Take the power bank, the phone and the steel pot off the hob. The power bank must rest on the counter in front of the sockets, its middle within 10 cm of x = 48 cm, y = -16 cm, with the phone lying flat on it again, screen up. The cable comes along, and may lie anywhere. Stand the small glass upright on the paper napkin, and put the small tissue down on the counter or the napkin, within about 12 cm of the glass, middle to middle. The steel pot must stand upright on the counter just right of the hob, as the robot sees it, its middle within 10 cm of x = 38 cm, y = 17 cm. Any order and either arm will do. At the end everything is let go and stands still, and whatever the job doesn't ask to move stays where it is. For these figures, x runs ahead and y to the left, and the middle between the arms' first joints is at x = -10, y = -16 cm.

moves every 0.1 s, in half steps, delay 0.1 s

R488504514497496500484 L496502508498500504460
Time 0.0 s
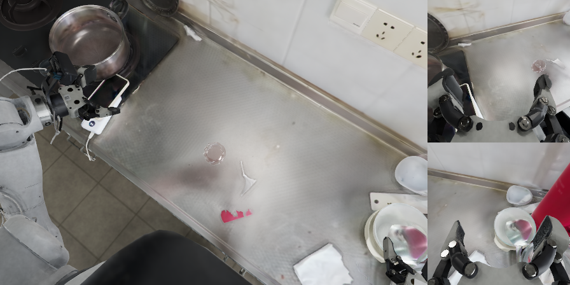C569 R608673257533529590594498467121e533701165 L436673354582531548552496415121e394692253

R476508524493492500484 L492502513495498506460
R453512548486486500490 L487504524492498513460e441470517
R437514566482482498500 L482506530490498517476e424456524
R416518586478476496500 L473512538484496523488
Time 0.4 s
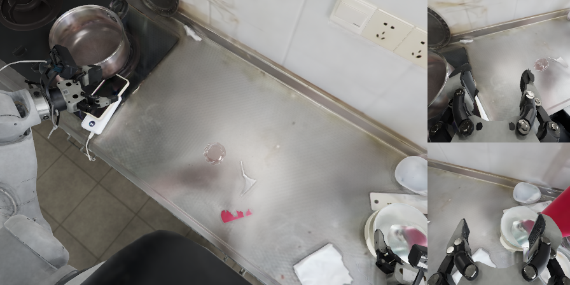C569 R601676264526536589596496473105e536701167 L434673358579537548553495416073e388688257

R405524591476474497500 L470512548481494525500
R398526591476472497500 L465510559480496531500e424418566
R397530590474472498500e554484542 L462510564480496534500e419396572
R395532584474472498500e558480545 L459514563476494536500
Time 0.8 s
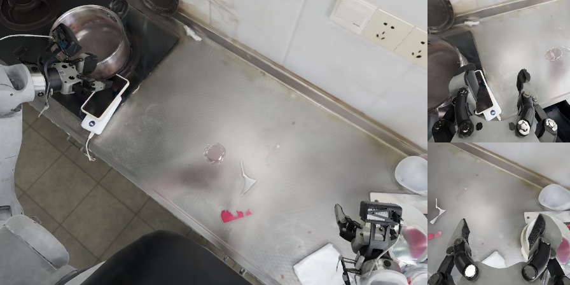C569 R582682282511552585599492492105e542699175 L427675368569558545558495418066e374675268

R394536579475472496500 L459516563475492534500
R392538576476474497500 L464510560480494531500e466380570
R387536572477476499500e528478571 L466508556481496528500e472370561
R383538567477476499500e528474568 L467512543482496527500
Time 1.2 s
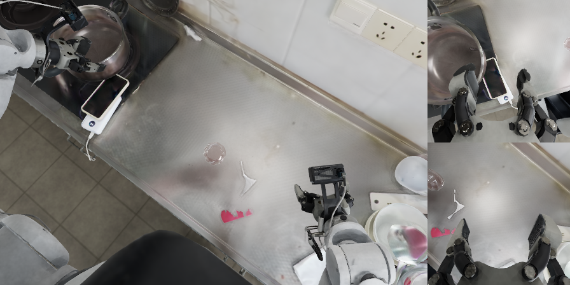C569 R560690297497566575599492512105e549696187 L420678380552577537562496422066e366653282

R387544562478474496500 L470510538486494522500
R384546557479476498500 L482504527490496514500
R381546554478478501500 L482504520494498512500
R378548549478478501500e494470575 L490504510496498505500
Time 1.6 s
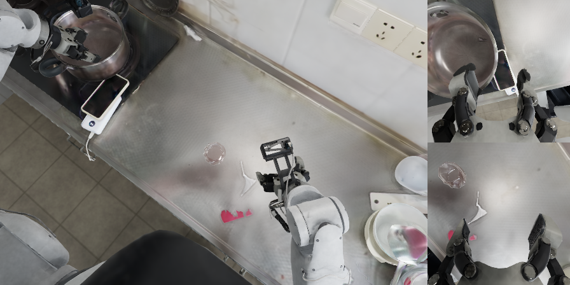C569 R537700309486578561595494529105e550692202 L415679387540587530564497423066e365635291

R380548545480478499500e495464572 L495502503
R396546536482480495500 Le499488498
R404540533484484499500 Le499488498
R430528525489490498500
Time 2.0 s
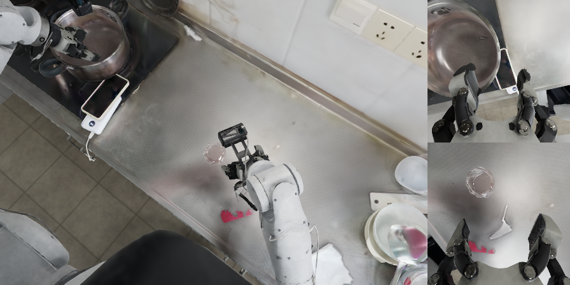C569 R514710317478585547590499543105e546687215 L414680388539587530565497424066e365631292

R451518517493492497500e501472533
R477508509e515478518
R501502504
R506502501
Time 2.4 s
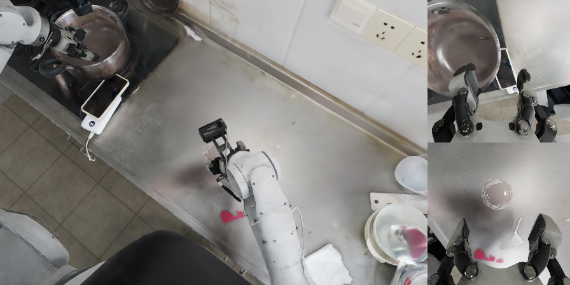C569 R505713320477587542588501547105e544683221 L414680388538587530565497424066e365631292

hold
hold
hold
R493508505 L503512505
R484518509 L507528507
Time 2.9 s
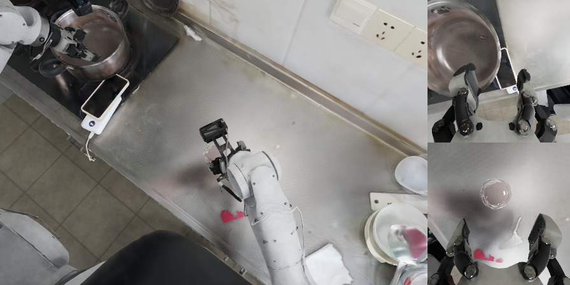C569 R505714320477588542588500547105e544683221 L414680388539587530565497424066e365630292

R472534515 L509554509
R465548520e489492515 L509568513
R470558523e488488518 L506578513
R481560528 L504582512497500507500
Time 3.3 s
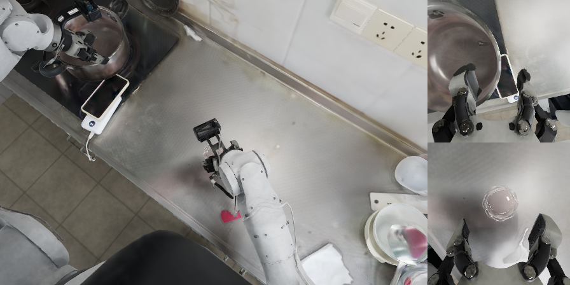C569 R500721324477587543588501547105e542682223 L418689392541586531565496424066e368622295

R484548523 L499574506496502508500
R487536516 L497564502496502505500
R490524514 L500542503
R491518511 L500532500
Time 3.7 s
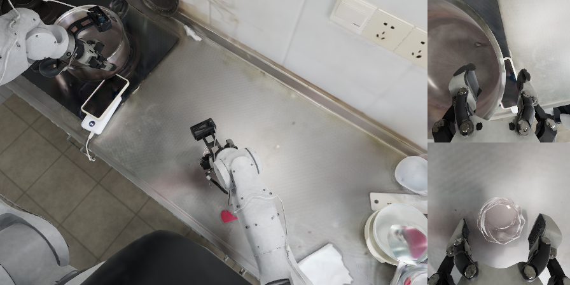C569 R498731328477588543588500547105e539681226 L419701394539587530565497424066e376613301

R495508506500500500460 L503516500500500503460
R497502502500500500460 L502506499500500503460
R496498501501500502460 L502500499500500500460
R496498501501498502460 L500500497500500500467
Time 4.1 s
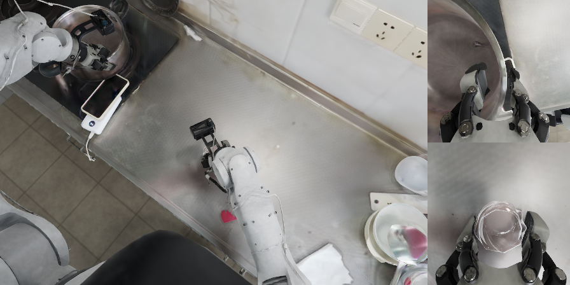C569 R497732329477588542588500547076e537681227 L419704394538587530565498424028e378612303

R497498500500498500460 L500500497500500500479
R498498501500500500460 L499502498498500501493
L496502498498500501494
L497502500500500500494
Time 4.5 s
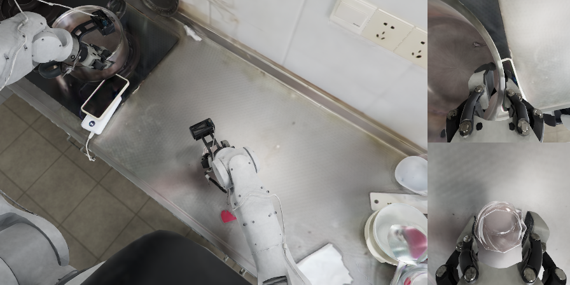C569 R497732329477588542588501547076e537681227 L419704394538587530565498424007e377612303

R498484501 L497488500
R498470501 L499474498
R500448503 L502454503
R500436503 L507438507
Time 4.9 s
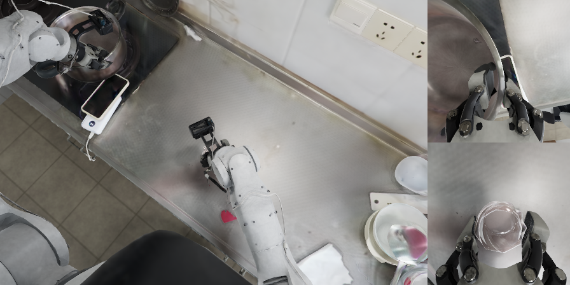C569 R497729329477588542588501547076e538680227 L418702393537588529565497424007e376613301

R502442503e521480512 L509440509
R502456503e522480511 L511448509
R506480501 L509468506
R503494500 L507482507
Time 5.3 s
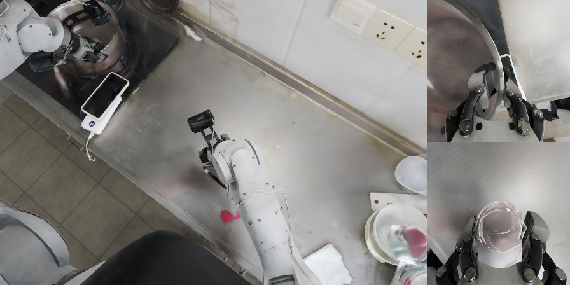C569 R497719330476587543588501547076e541677229 L418694393537588529565497424007e373613299

L506490505
L505490507
L505490507
L505490507
L506490505
L505492504
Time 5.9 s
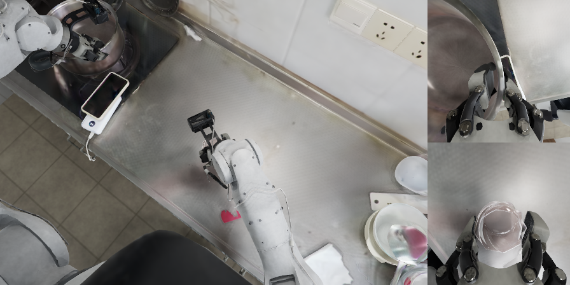C569 R497719330477587543588501547076e541677229 L418693393538588529565498424007e373613299

L502496503
hold
hold
hold
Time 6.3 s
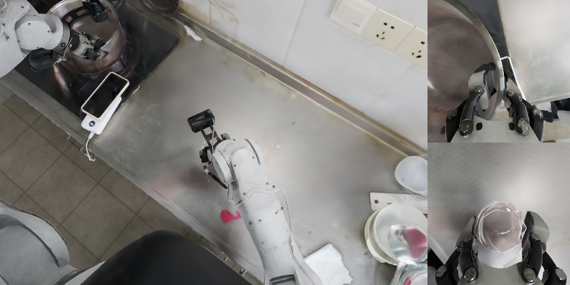C569 R497719330477587543588501547076e541677229 L419692394538587530565498424007e373613299

hold
R512498489 L515502490
R524498478500504500490 L531502481
R546502458498508501490 L561504462
R560502443500508500490 L580504451
R580500426500510500490e576520427 L598504438
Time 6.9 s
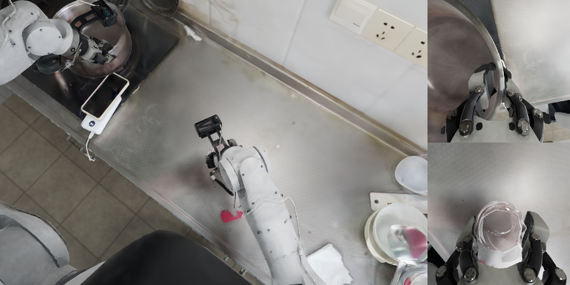C569 R504718324478588543590500544076e547679223 L427692389537587531566498425007e372613298

R587498415501512502490e582514415 L602506436
R595500409500512500490 L605506434
R591502407500512500490 L606504435
R592500408500514500490 L603506435
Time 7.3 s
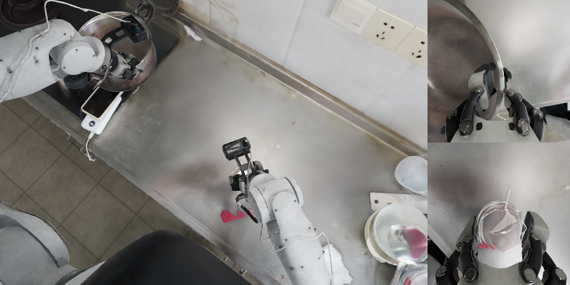C569 R521718307482587545593501537076e562682206 L447693377538587531566497425007e374610299

R591502407500514500490 L603508435
R590500405500514500490e559472390 L600510434
R589502403500514500490e557460386 L600512434
R590502402499514498490 L599518435
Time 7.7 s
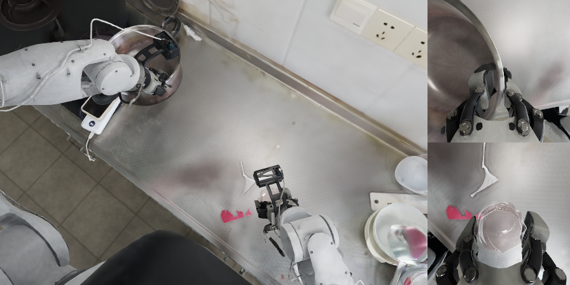C569 R539717288485587547596501527076e573680184 L468694365538587531566497425007e384603305

R585504399499514498490 L599522435
R582504398499514498490 L583532444
R582506394499514498490 L569538452e560512529
R582508394499514498490 L552550463e553524526
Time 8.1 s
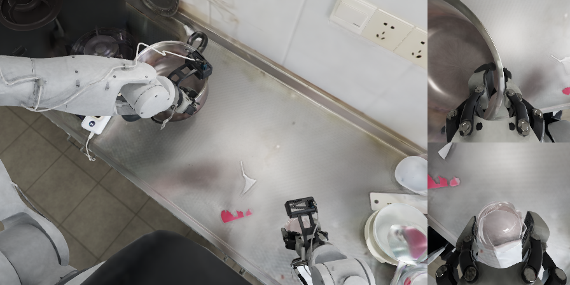C569 R556717268490587548598501518076e579668160 L487698354538587530565498424007e399600311

R581510392499512498490 L547558467
R568524406497510500490 L538566474
R560538419496508498490 L532570475
R540548445 L520560483
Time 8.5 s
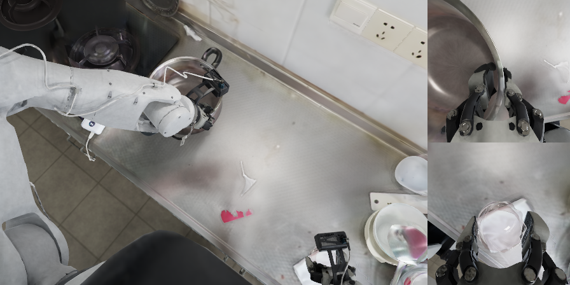C569 R571720250494587550600501510076e581647142 L497709348539587530565498424007e409605316

R526552464 L512548489
R507542483 L503532498
R503532493 L498526501
R497516500 L495514503
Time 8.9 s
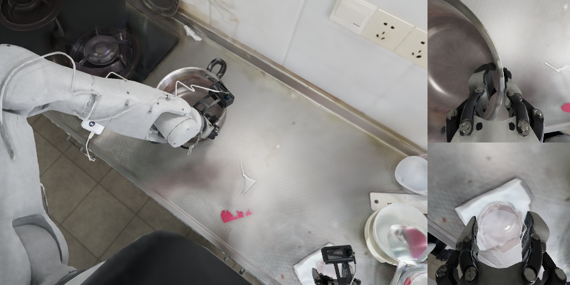C569 R576728243496587548600500508076e581642140 L500718345538587530565497424007e415610318

R499508498 L497506502
R500502500 L496504501
L496504501
L496504501
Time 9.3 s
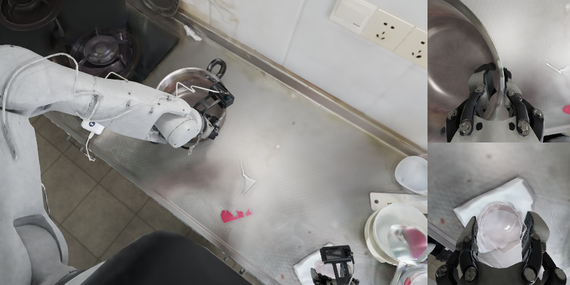C569 R575729243495587548600501508076e581643140 L500719346538587530565498424007e416610318

L496504501
L496504501
L496502501
L496502501
L496502501
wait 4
R500500500500500500518 L499500498498500501540
R500500500500500500518 L500500500498500501540
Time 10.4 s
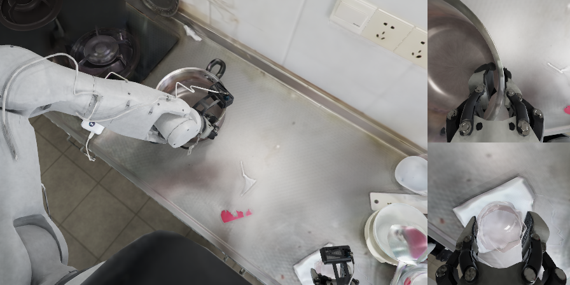C569 R575730243495587548600501508076e581643140 L499719346538587530565498424011e415610318

R500500500500500500515 L502500499500500500533
L502500499500500500513
hold
hold
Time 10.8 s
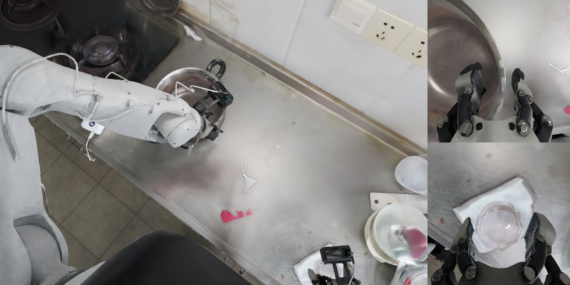C569 R575730243495587548600501508092e581643140 L499719346538588530565498424048e415610318

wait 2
R496490505 L500484497
R493480507 L500468497
R490458517 L499436498
R487446519 L497414500
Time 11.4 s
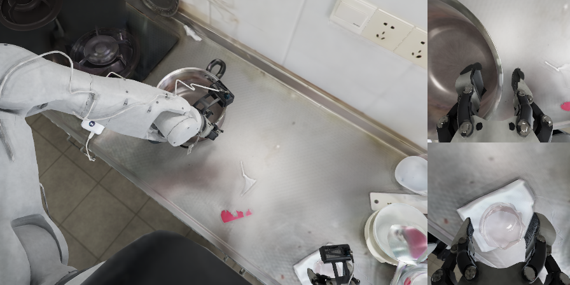C569 R574727244495588548600502508092e581644140 L499715345537588529565498424048e413608317

R479430532 L476400507499498498540
R470424541499500498500 L450396513498494501540
R453432562497502500479 L414434527497490502540
R444444576496506501479 L389470534495488503533
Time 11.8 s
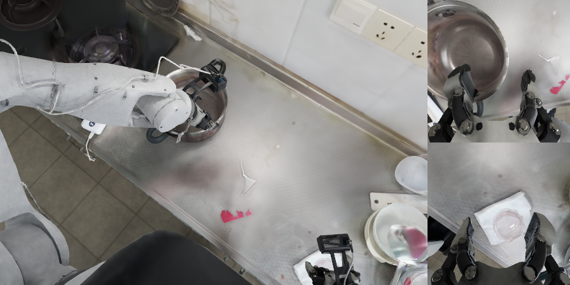C569 R569715250496589545600501507088e582648144 L491697346536589528567497425086e402600312

R432464587494506502486 L370498535493484507521
R428482589491506501500 L377498533492484506509
R426494589490506502500 L378500532492486506500e407554458
R427496588491506501500 L377500537492484506500e412570454
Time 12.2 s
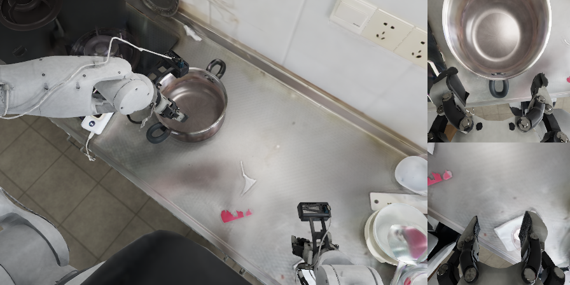C569 R557711265499592538600501501071e581669166 L466695353528592527573497432112e383605304

R429500584490506502500e512478636 L379500536491484504500
R433500582487506499500 L379498536492484503500
R441498583488506496500 L383506536492484503500
R435500582487506499500 L389512537491486501500
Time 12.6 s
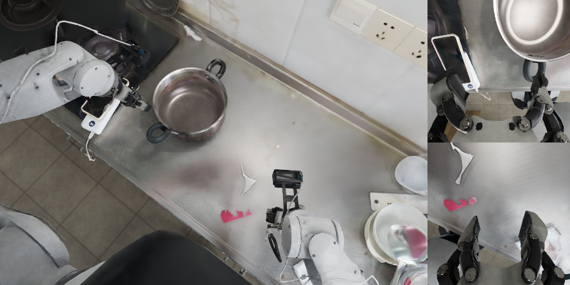C569 R543712282499595530600503495071e580668194 L439696359519595523580498440112e368622294

R439502577487506499500 L389526541494488502500
R442502575488506496500e458454610 L389538544497488502500
R453500562489506498500e458458590 L405548535496490501500
R462498554492506499500 L420548532496492501500
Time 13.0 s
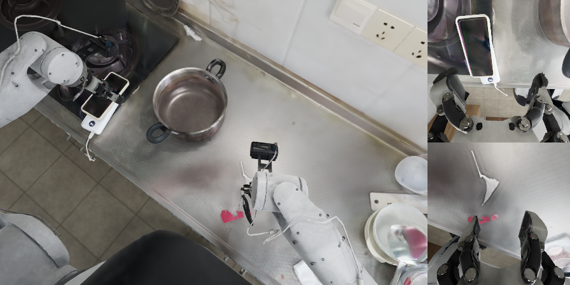C569 R530713297500598521599502490071e574660217 L417702367516597520584498445112e363637288

R475500537494506499500 L441538524498494501500e498484501
R478502525 L457530515e498480504
R491502511e494476519 L477514506
R497500502e502476510 L491506501
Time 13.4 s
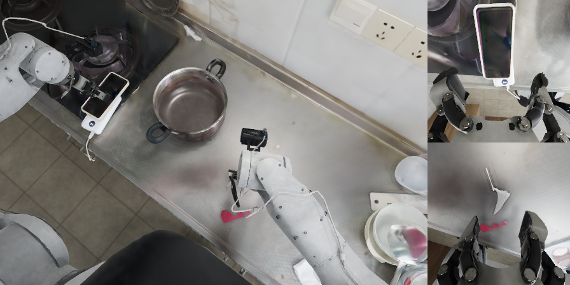C569 R524713305500598518599502487071e567657226 L406709371515597520585497448112e363636287

R508498501
R506498501
R504500499
hold
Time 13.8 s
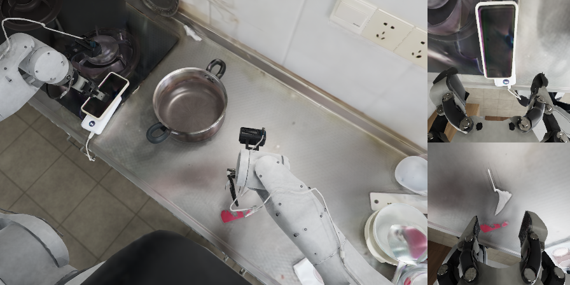C569 R524713305501598518599501487071e568654227 L405709372515597520585497448112e363636287

hold
hold
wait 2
R500500497499490498523 L501506502
R500502497499480498523 L502514503
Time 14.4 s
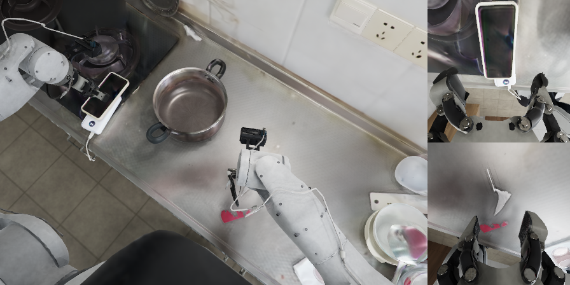C569 R524713305501598518599501488075e568654227 L406709372515597520585497448112e363636287

R499504496498468501514 L502522506
R501506494500458500500e518472495 L503526508
R503506493500452500500e521464495 L501534509
R508502494500450497500 L502540510
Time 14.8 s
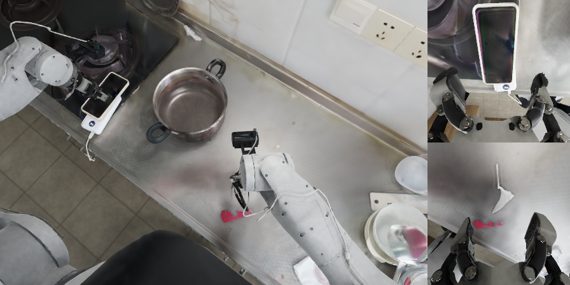C569 R523714303496599517599502515093e570652226 L407714373516597520585497448112e365631290

R507504495502452499500 L500542510498498504500e552394556
R503506493500452500500 L490544510499498508500
R503506493500452500500e510470500 L491550504499500508500
R504506495500452500500e508466501 L494548502
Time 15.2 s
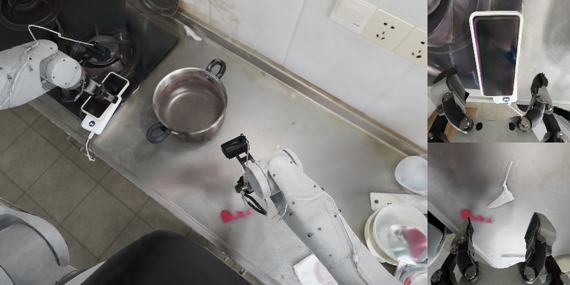C569 R523715301490598514587502550093e572648225 L408722376515597521586497449112e373616299

R511504495500452497500 L498536504
R505506494499452498500 L501528504
R504506495500452500500 L501522504
R502506496502452499500 L500518503
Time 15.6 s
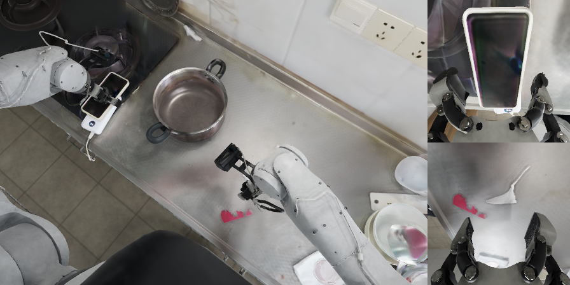C569 R524716299485598509563502578093e573644225 L408729377514597520586498449112e379615304

R496536501502464499500e491498511 L500514503
R488566504500476500500e480516517 L501512502
R488574501499486498500 L501506502
R486568500
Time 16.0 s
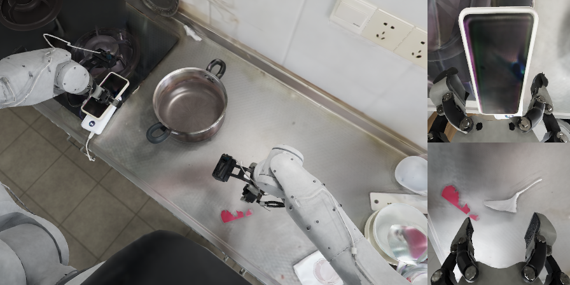C569 R523724299484598507543500590093e571645227 L408731377514597520586498449112e381616306

R487550499
R489534498
R493516500498500501460 L503500500499500498460
R494508499498500501460 L502500499499500498460
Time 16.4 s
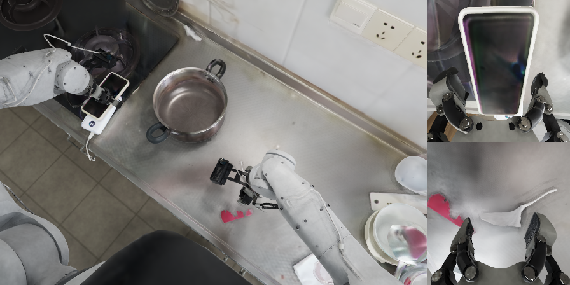C569 R522733300484598507542501591087e569650228 L408731377514597520586498449106e381616306

R496502501500500500460 L498500501500500500460
R494502499500498500460 L497500500500500500460
R494502499500498500460 L500500500500500500460
R494502499500498500460 L500500500500500500460
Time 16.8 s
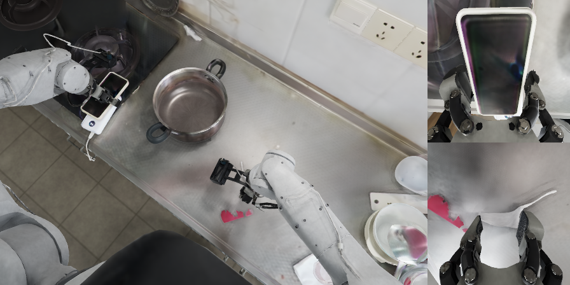C569 R522733300484598506542501591061e569650228 L409731378514597520586498449090e381616306

R496502498
R497492500 L500488500
R497482500 L500474500
R501466502 L502452503
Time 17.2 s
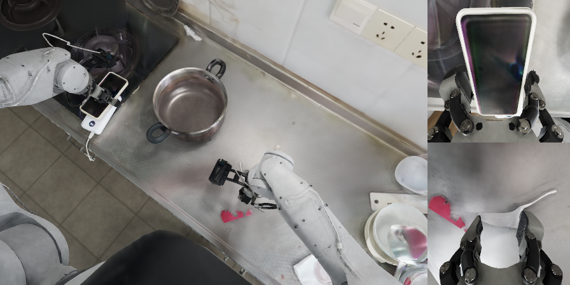C569 R521733299484599506542501591061e569650228 L408730377514597519586498449090e380616305

R503454505 L504436502
R506450505 L508428504
R505448504 L509428506
R505458504 L509442506
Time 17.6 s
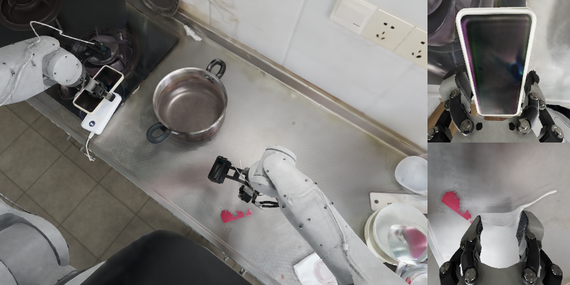C569 R521725299484599505541502591061e570646228 L407719377513597519586498449090e374615300

R503468505 L509456506
R504484502 L505476504
R504492502 L505490504e495510496
R504496502
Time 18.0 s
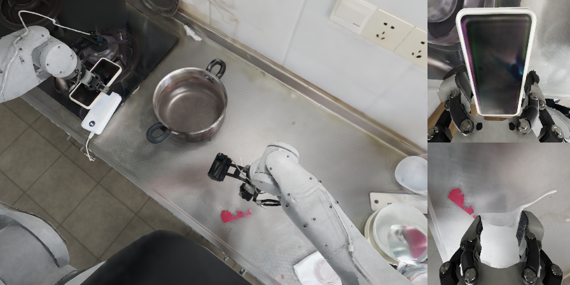C569 R521720299484598506541501591061e571644228 L408711377514597520586498449090e370617297

R504496502
R504496502
R504496502
hold
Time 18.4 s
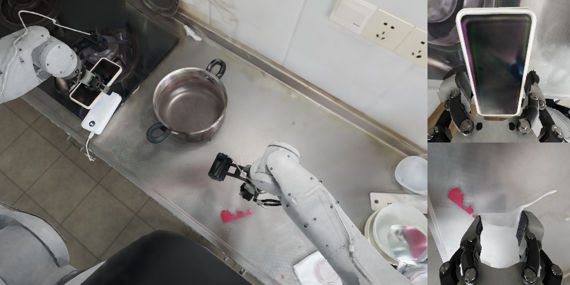C569 R521720299484598506542501591061e571644228 L408711377514597519586497449090e370618297

hold
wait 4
R505500494500502500490 L509490491500504500490
R511502488500506500490 L519480482500508500490
R519502479500510500490 L546460468500516497490
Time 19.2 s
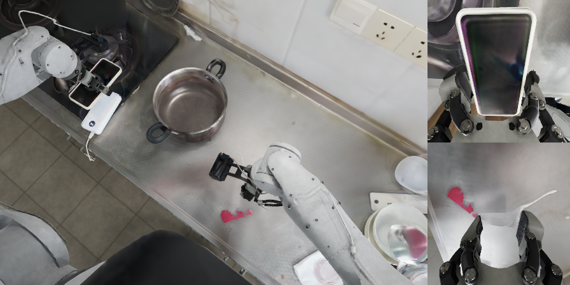C569 R522720299484598507543501590061e572643227 L409710376513597519585498447090e369620296

R525502473500510500490 L565446457500522497490
R534502461498514501490 L596438445503530493490
R539504455498516501490 L600438437504538495490
R549504448500520500490 L606460425500544497490
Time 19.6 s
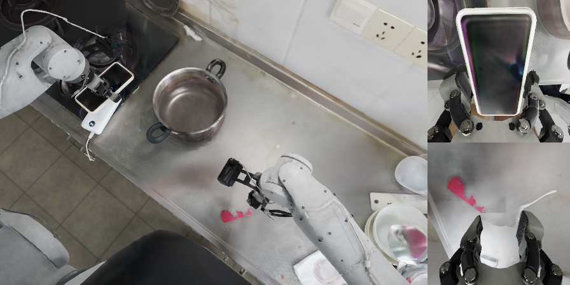C569 R528720293484598508551501586061e577643220 L422701366517597516574498433090e365630292

R553504443500522500490e541490437 L607476422500546497490
R555506439499522498490e539490431 L607490422501548502490
R557504438499524498490 L607500422501548502490e552376539
R556504436500524500490 L600508423501550504490e567396543
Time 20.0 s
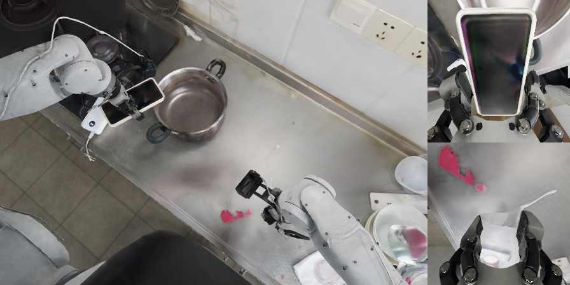C569 R539720282486598510565501576061e585642207 L446696351524597510549497413090e370618296

R556506436500524500490 L605510419498550504490
R554508438500524500490 L608508424500548503490
R554510438500522500490 L610510427500548503490
R549516441498520501490 L614512437498546501490
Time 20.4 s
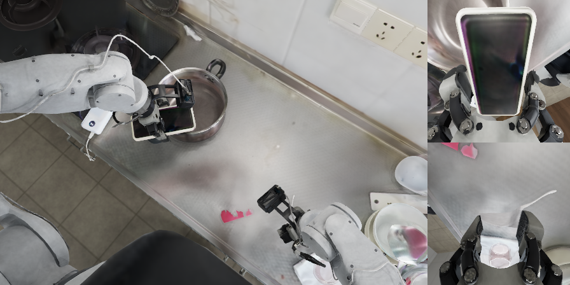C569 R550721270488598513577501564061e591641192 L468697336525597502516498401090e387600304

R545520446498518501490 L619514443498544501490
R534530459500512500490 L623514453498542501490
R527538466500506500490 L627516457500542500490e626506529
R515540472 L629518468500538500490e625520522
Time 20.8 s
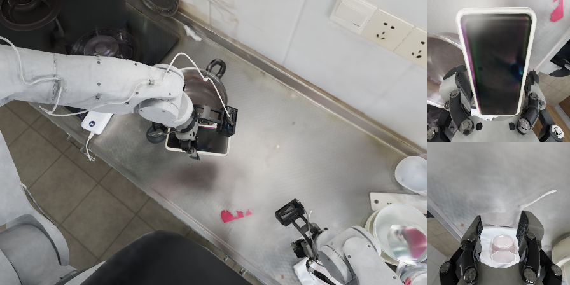C569 R559725262490598515584500555061e592642180 L493699325523597494484498401090e411595311

R511538480 L631518474500536500490
R505532489 L632526478500534500490
R501526492 L628534481500534500490
R501522494 L605552485499526498490
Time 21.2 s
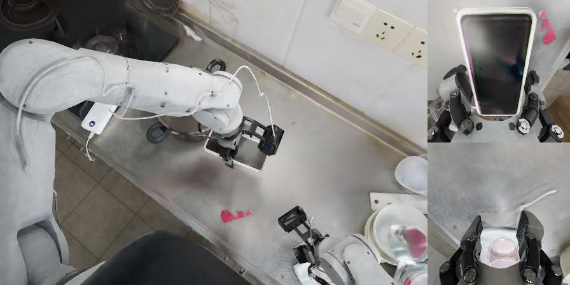C569 R561731259490598515584501554061e592643178 L520703320520597488458498409090e436600313

R499520496 L582566489499520498490
R498514497e497514502 L547582497500512500490
R496508498e498512501 L528590498
R496504498 L511596502
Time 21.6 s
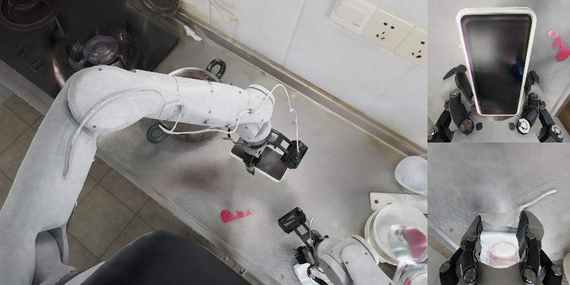C569 R562733258490598515584501554061e592645177 L534717318520597486447498415090e453612311

R498504497 L504598502
R498504497 L501582502
R498504497 L500564500
R499504498 L503542500e527516483
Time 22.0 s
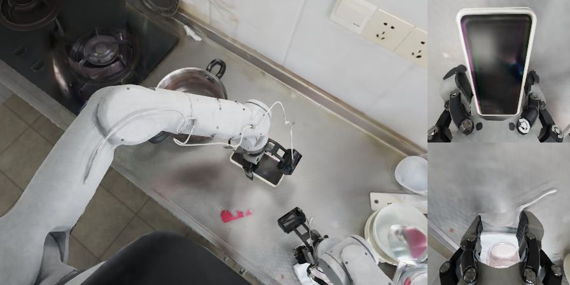C569 R562733259490598515584501554061e592645177 L535734318519597486447498415090e459623310

R499504498 L500532500e529504482
L499514506
L500502507
hold
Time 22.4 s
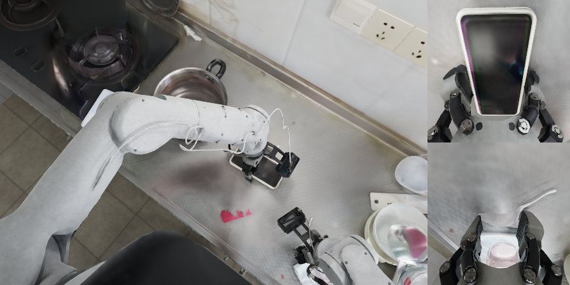C569 R562734258490598515584501554061e592645178 L535739318519597486447498415090e462626308

hold
hold
R499500498498500501534 L500498500500502500522
R499500498498500501534 L500498500500502500522
R500500500499500498528 L501500502500500500518
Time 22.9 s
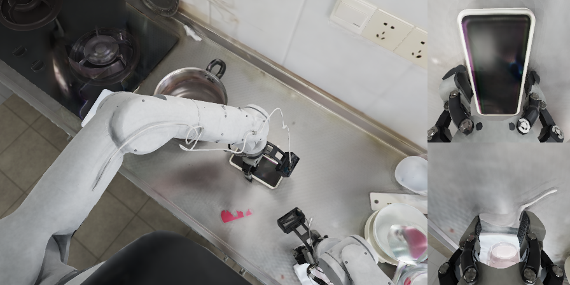C569 R561734258489598514584502554075e592645178 L536739319519597485447498415100e462625308

R501496504502502499509
R501496504
R501496504 L498502497
R502496503
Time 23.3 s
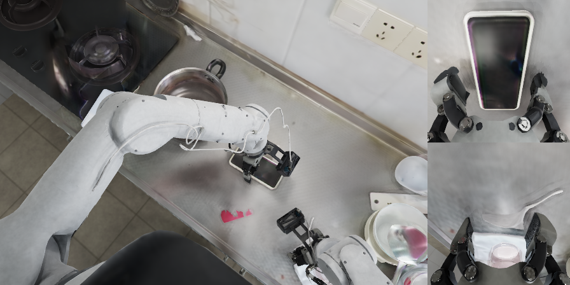C569 R561734258490599514584501554093e592645178 L536739319519597486447498415110e462625308

L493484500
L485468503
L475438513
L465416517
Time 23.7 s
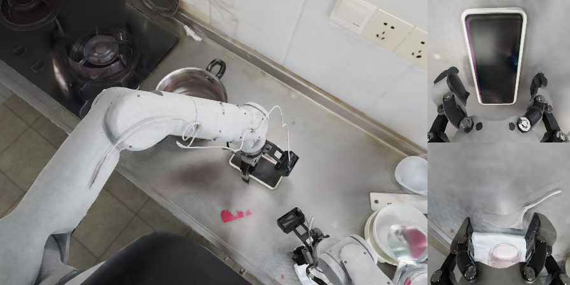C569 R561734258490598514584501554093e592645178 L533735318519597485446497416110e460621309

R500492500 L458392520e446404511
R500484503 L449378518e435400504
R497470507 L431384524502488499500
R495460511 L417396524500478497500
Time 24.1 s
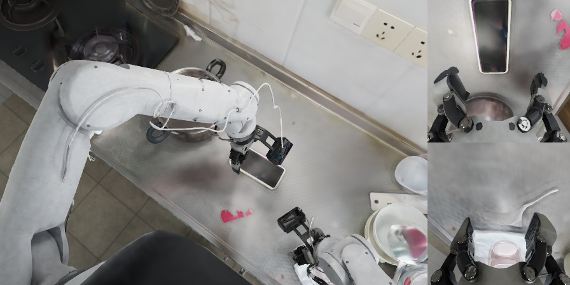C569 R561732258490599514584502554093e592644178 L524714322519597485448497415110e448604311

R493446517 L394424523501464494500
R491438521500498500500 L381446522501452494500
R483436539500492497515 L369464519499444496500
R476438553500490497515 L371470518498442494500e337494480
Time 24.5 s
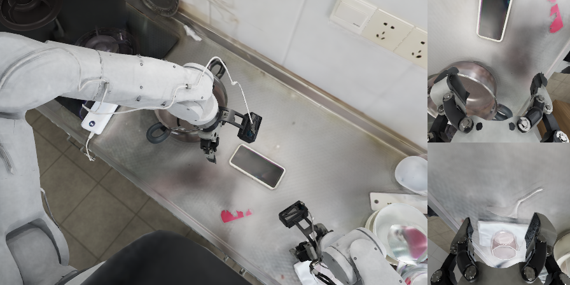C569 R560721261490599513584502554096e592642180 L502701327525596492475499403110e422592310

R468454566498486497509 L369474519498442494500e330516470
R465468576497484495500 L373476518499442491500
R460484579497482495500 L375480524500444493488
R461494581497482495500 L376484529500444493488
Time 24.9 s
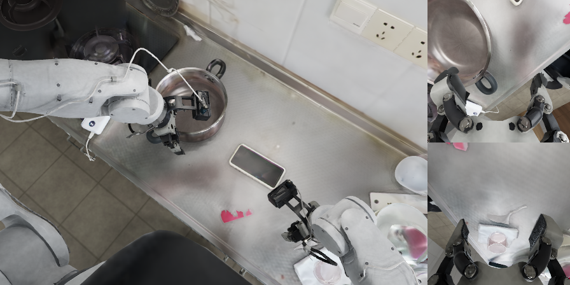C569 R554713274491599509578501562108e590639195 L473696332529595504517499402109e390594303

R460500579497484495500 L380488538500444493492
R460498579497484495500e456480597 L388492539500446493500e422514420
R460498579497482495500e449474594 L382494551503444493500e467446425
R463498580495482493500 L364498561505442497500e485428430
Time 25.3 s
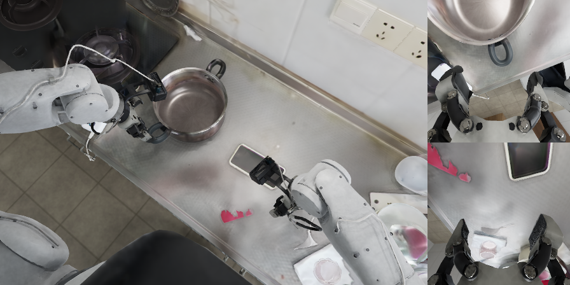C569 R546713290493600506570501571108e582638214 L449695339529594515553497415099e369603290

R462500578495484493500 L364514561504446502500
R462502578495484493500 L375528556503450500500
R465504569495484496500e422486574 L384548550502458499500
R465504561495486496500e421484565 L387562548500464500500
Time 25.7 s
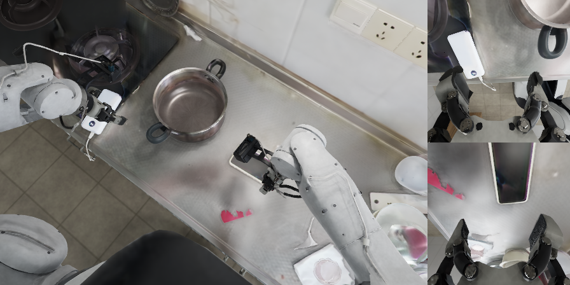C569 R538712305496600502561501579108e569636230 L423699351522594527580498440099e367594281

R479500554497490492500 L409570537500474500500
R481500545497492495500 L426572530500480500500
R485502530498494497500 L448558520499486498500
R486504522499496498500 L463540514499490498500
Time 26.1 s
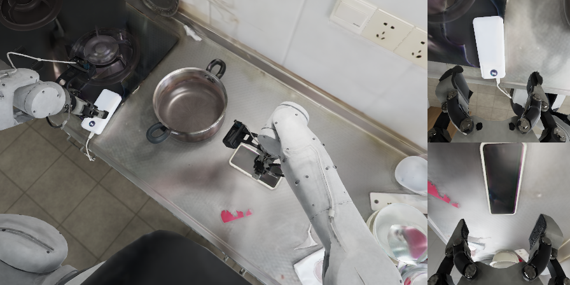C569 R534712315499600499555501584108e556634240 L405712358518593531590498455099e366598284

R492504510e478490511 L483520507
R497504502e489488505 L494508502
R504500499
hold
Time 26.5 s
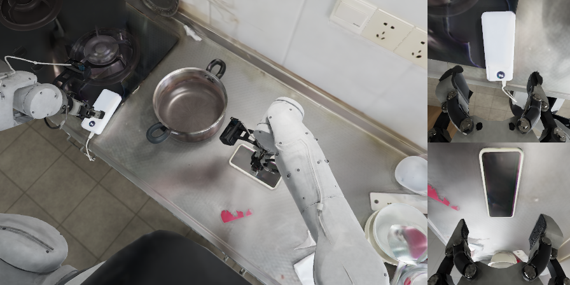C569 R532712317499600499554502584108e552633242 L402716359517593531591498458099e366601285

hold
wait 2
R498520501 L503516505
R498538504 L507532510
R498568501 L511556519
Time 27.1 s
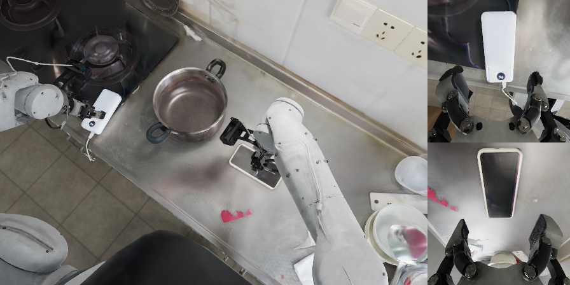C569 R532714318499600499554501584108e551635243 L402718360517593531591497458099e366604286

R496586501 L513570525
R495584496 L512568521
R493572497 L510556518500498500500
R497552500 L506540515
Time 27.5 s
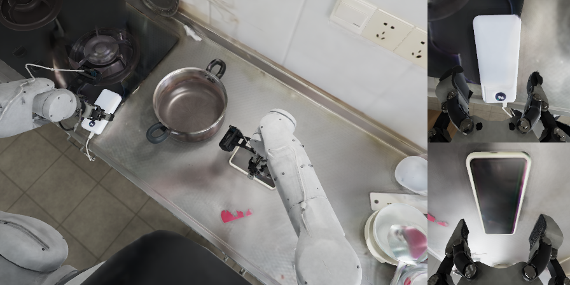C569 R532729318499600499553501585108e546642244 L404731364517593532591497458099e365616291

R498538497 L504528509
R499518498500502500460 L502512506500498500460
R498508497500502500460 L501502502498500501460
R497502500500500500460 L500498500498500501460
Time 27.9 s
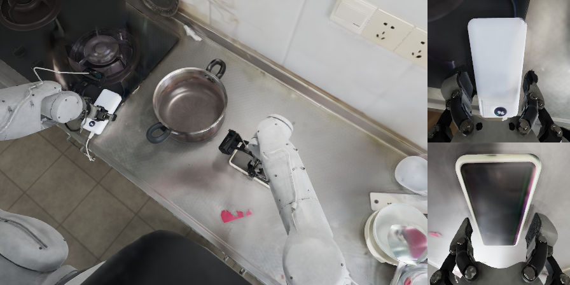C569 R532735318499600499554501584088e543647244 L405736366517593532591497459080e366622292

R500498497500500500460e496508501 L500498503501500502460
R502498499500500500460 L500500503501500502460
R496500498500500503460e493504500 L501498502500500500460
R499492498e503494500 L501484502
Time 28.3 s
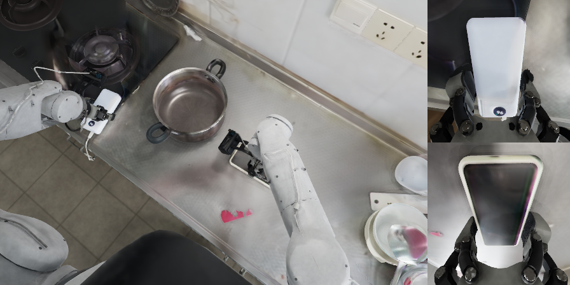C569 R532735318499600499554501584080e544647244 L405736366516594531591498459075e366622292

R500480500e507488500 L501470502
R504462502 L499444506
R502452503 L500424507
R502446503 L501416509
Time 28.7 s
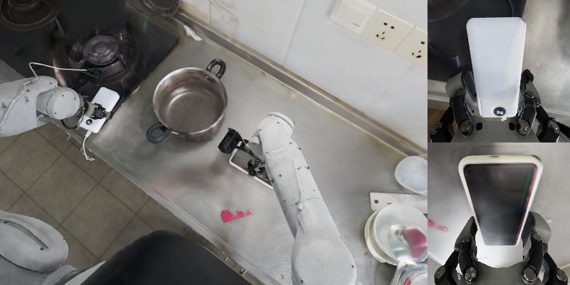C569 R531730317499600498554502584080e546644244 L405729365516594530591497460075e365617291

R502446503 L502418506
R502458503 L502434506
R500468503 L502450506
R501484502 L502474503
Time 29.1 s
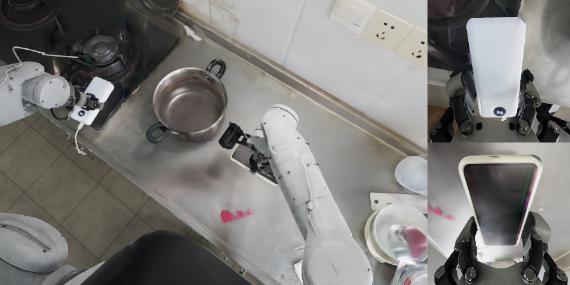C569 R532721318499600499554502584080e549639243 L405715365516594531591497460075e365607288

R501492502 L501488504
L501494504
L501494504
L501494504
L501494504
L500496503
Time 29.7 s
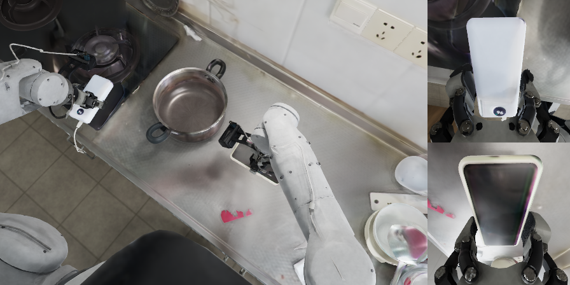C569 R532720318499600499554502584080e550638243 L405713365517594531591497459075e365606287

hold
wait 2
R507498495499504498490 L511486495500504500490
R513498494499508498490 L522474489500508500490
R524494488500514500490 L542452480500516500490
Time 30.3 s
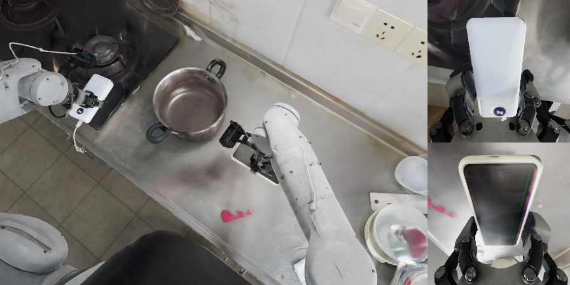C569 R532720317500600498556502583080e551638242 L406711365517594531591498458075e366604287

R529492482500520500490 L554436472500522500490
R542490476500526500490 L577424468502530499490
R545490473500528500490 L594422463502534499490
R556488468500534500490e551472469 L614438464502534499490
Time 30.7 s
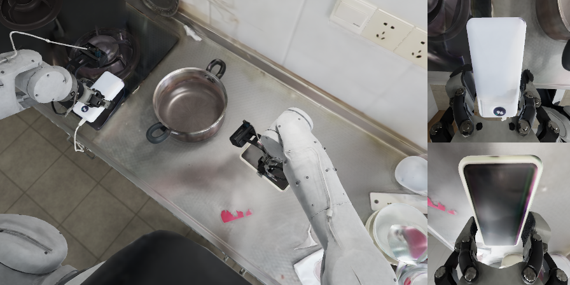C569 R539718314499600499569501573080e558636239 L419699359522594527582497443075e366600284

R560486463500538500490e552468466 L622456468503534500490
R570484461500540497490 L633480470499532498490
R567486460500542500490 L637494472499530498490
R564486460500540500490 L640502473498526497490
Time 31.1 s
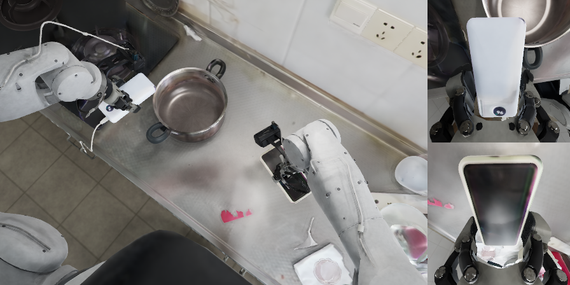C569 R552715307499600499587501550080e568632232 L443691354525594523566500425075e368612290

R566486461500540500490 L647500472496522491490e591726563
R564484462500542500490 L667492473498520490490e619632568
R564484462500542500490 L656490476501516494490
R564484462500540500490 L642498476500508497490
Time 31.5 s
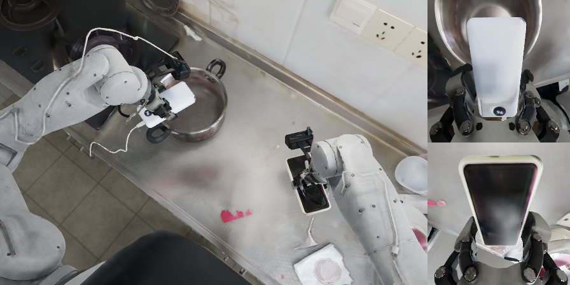C569 R565713299499600499598501521080e577629223 L471692349530594518555498417075e383649303

R566484461500540500490e527478459 L640502473
R564486462500540500490e526476460 L636504475500498500490
R567486463500540497490 L635504476500494500490
R561488465502538499490 L635506476503492500490
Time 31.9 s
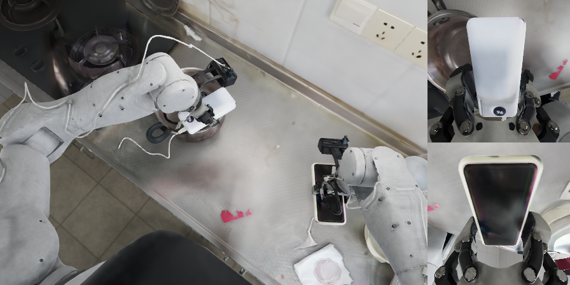C569 R579709292499600500600501491080e582626215 L498693345531594517556497417075e406652313

R553488468500534500490 L634508474501490502490
R543492475500526500490 L634510472500488500490
R534494479500522500490 L634510474500486500490
R526496484500516500490 L631524467500486500490e625474483
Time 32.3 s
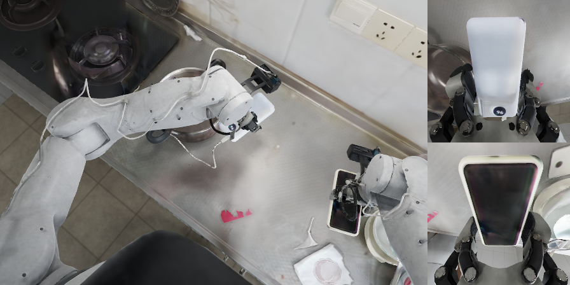C569 R589707286499600500595501469080e586625208 L525695340529593521564497423075e431651315

R519496489500512500490e501484494 L626534463500484500490e621474471
R510498493500506500490e497482500 L602558458502484503490
R510498498 L591578448501482502490
L568602437500484503490
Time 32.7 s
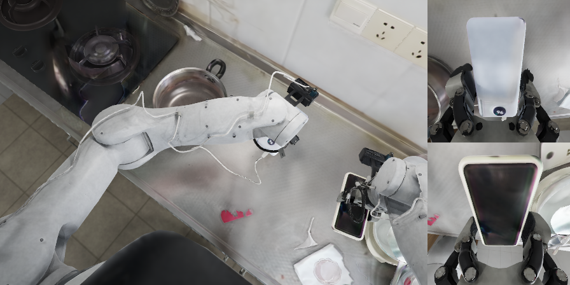C569 R592706284499600500592501462080e586623207 L548703333527593525573497432075e454650308

L550612433500484503490
L535612439500486503490
L530606445498490501490
Re495486506 L516586467498494501490
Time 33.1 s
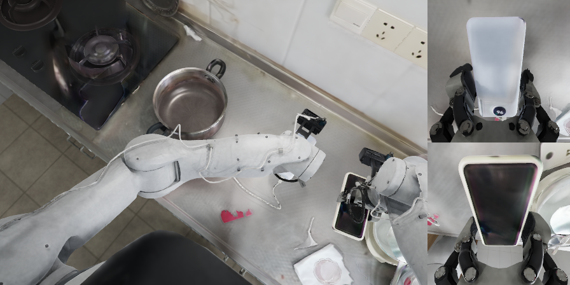C569 R592706284499600500592501462080e586622207 L559724322524593528580497441075e466658295

Re495484506 L503568483
L499546496
L500532493
L503516490
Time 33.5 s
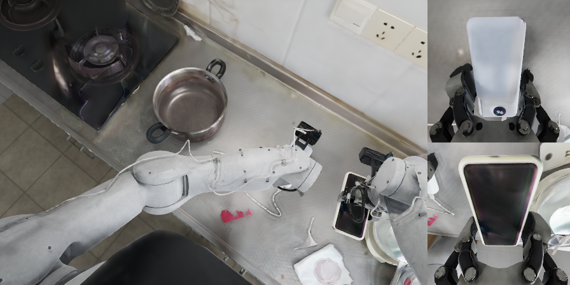C569 R592706284499600500593501462080e586621207 L559736320522593528582498443075e470662288

L503506490
L504500492
L504500492
L504500492
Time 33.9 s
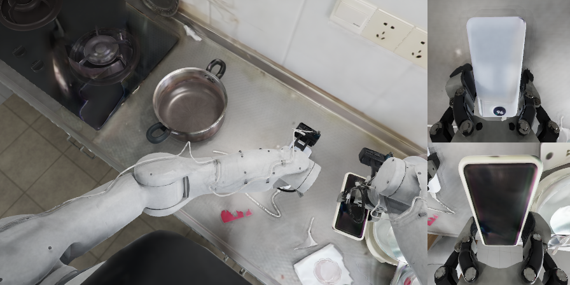C569 R592707284499600500592501462080e586621207 L559737320522593528582498443075e470663288

L504500492
L504500495
L502500496
hold
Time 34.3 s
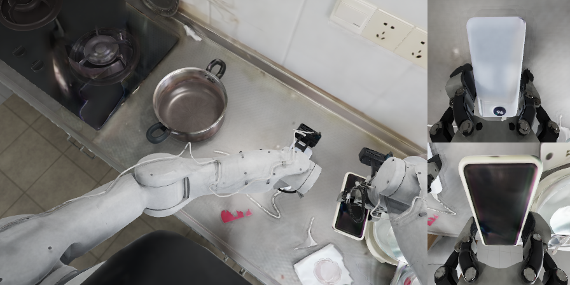C569 R592706284499600500593501462080e586621207 L560737319522593528582497442075e470663287

hold
hold
hold
L500500500500500500524
L500500500500500500524
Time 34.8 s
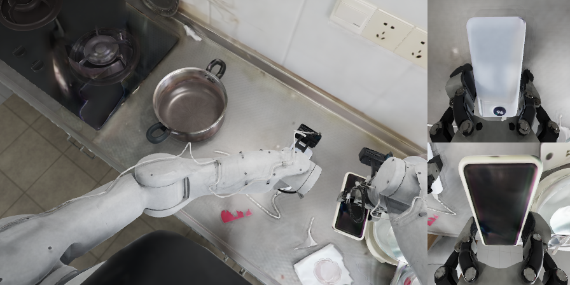C569 R592706284499600500593501462080e586621207 L560737319523593528581497442076e470663287

L500500500500500500520
L498500501500500500505
hold
hold
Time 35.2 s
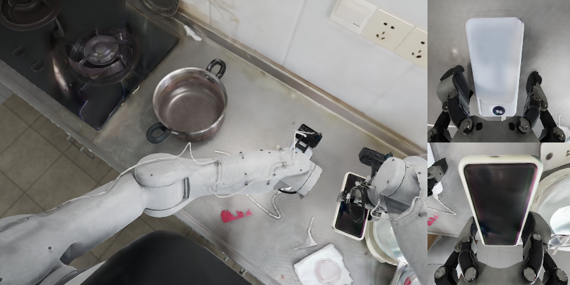C569 R592706284499600500593501462080e586621207 L560737318523593528581497442097e470663288

L497502502
L496486501
L493468497
L492434496
L488412494
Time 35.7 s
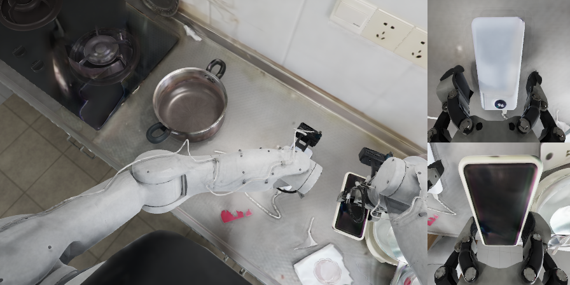C569 R592706284499600500593501462080e585621208 L558733318522594527582497443097e468662291

R486504512500504500490 L476390500503504498500
R474506526 L462380502503508498500
R450512547500508500490e474506550 L437388515507516495500e423468571
R436516562500514500490 L419402520506520491500
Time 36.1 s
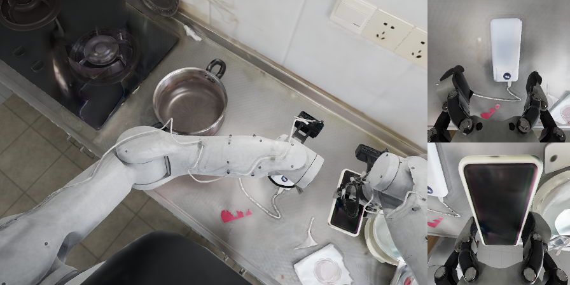C569 R589707288499600501591501459080e583621211 L551712318524593527580498439097e459656302

R425518570498514501490 L398426532508524490500
R422520574498514501490 L391440533509528491500
R421520575500514500490 L384450533509528491500e352478540
R420522574500514500490 L384450533508528490500e346472525
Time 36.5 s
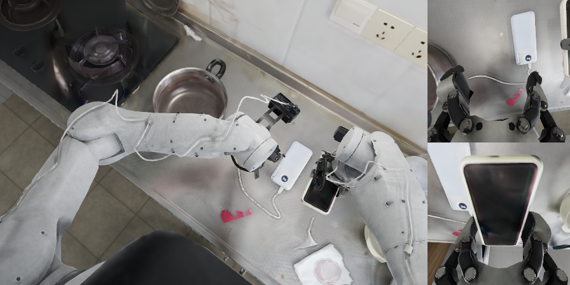C569 R575710303499600500586501449080e574625225 L532697324534590527567497426097e434652313

R428534565500512500490 L397454534509524491500
R435546558500510503490 L409462527507520493500
R458556534498506501490 L435474519504516495500
R473560517 L453480516503510498500
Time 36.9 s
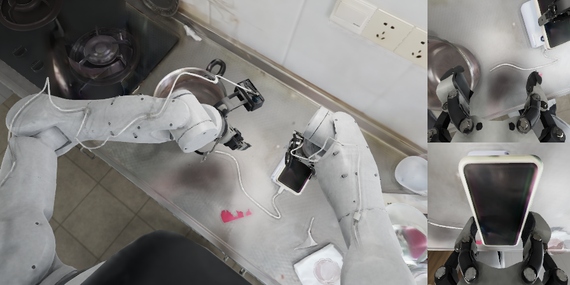C569 R562717316499600501582501443080e561632237 L512688331544586525553497415097e409648316

R490550502 L477490506e468474500
R496538498 L493498500e485474503
R500520497
R500508497
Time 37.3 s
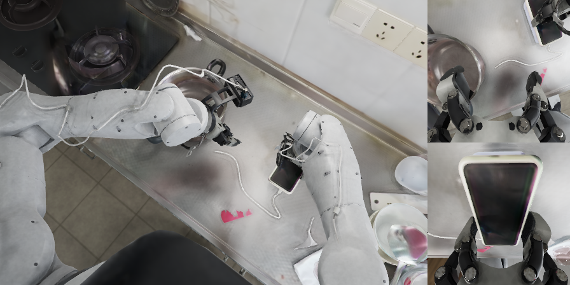C569 R560725317499600500582501442080e555639240 L508687332545586524550498414097e402644315

hold
hold
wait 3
R499502498500500500522
R500502500500500500522
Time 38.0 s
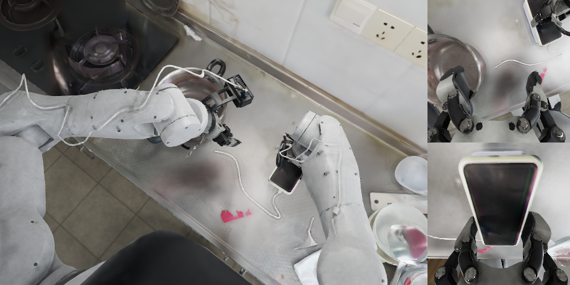C569 R560725317499600500582501442081e555639240 L508687332545586524550498414097e402644315

R502502499500502500518
hold
hold
hold
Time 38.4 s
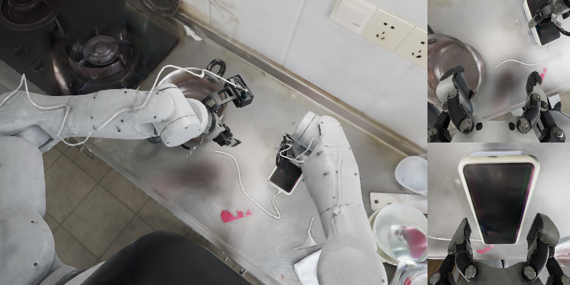C569 R560725317500600500581500442100e555639240 L508687332545586524550498414097e402644315

hold
R499486498
R496472498
R497444495501498502500
R496426491503496500500
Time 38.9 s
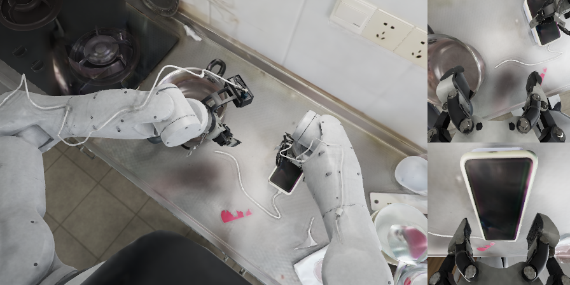C569 R559722316499600500581501442100e558636238 L508687332545586524550498414097e402644315

R504410475509484496500
R507402461514472492500
R511418453518466490500
R512438455519464492500
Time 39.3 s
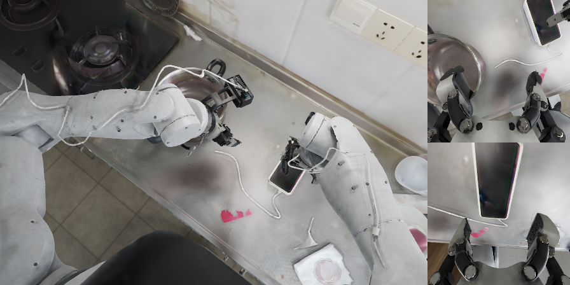C569 R559706310502600507588502453100e570623229 L508687332545586524550498414097e402644315

R511460463513472494500
R509470474510482493500
R504486488505490497500
R504496495
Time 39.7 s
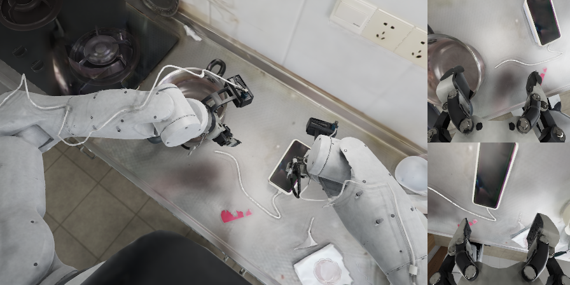C569 R560698303504599516595501470100e578616219 L508687332545586524550498414097e402644315

hold
hold
hold
hold
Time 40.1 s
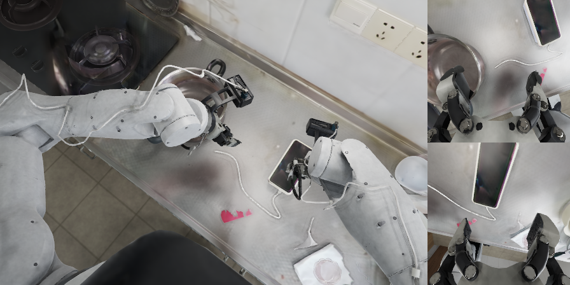C569 R561698303504599517596501470100e579616218 L508687332545586524550498414097e402644315

hold
hold
hold
hold
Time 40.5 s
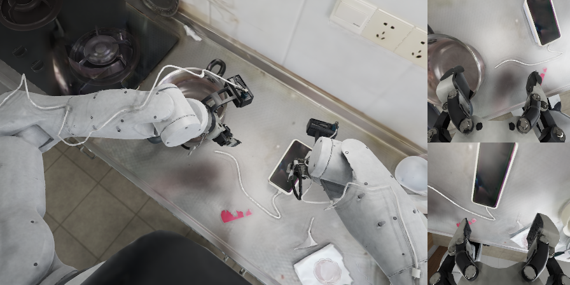C569 R561698303504599516596501471100e579616218 L508687332545586524550498414097e402644315

hold
hold
hold
hold
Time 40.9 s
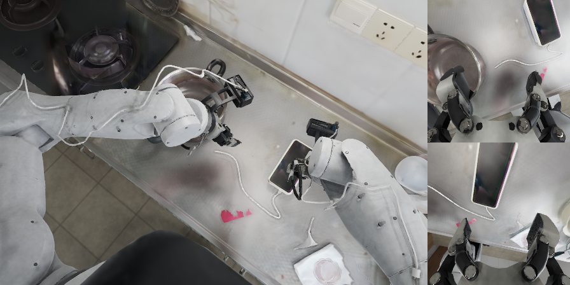C569 R561698303504599516596501471100e579616218 L508687332545586524550498414097e402644315

done
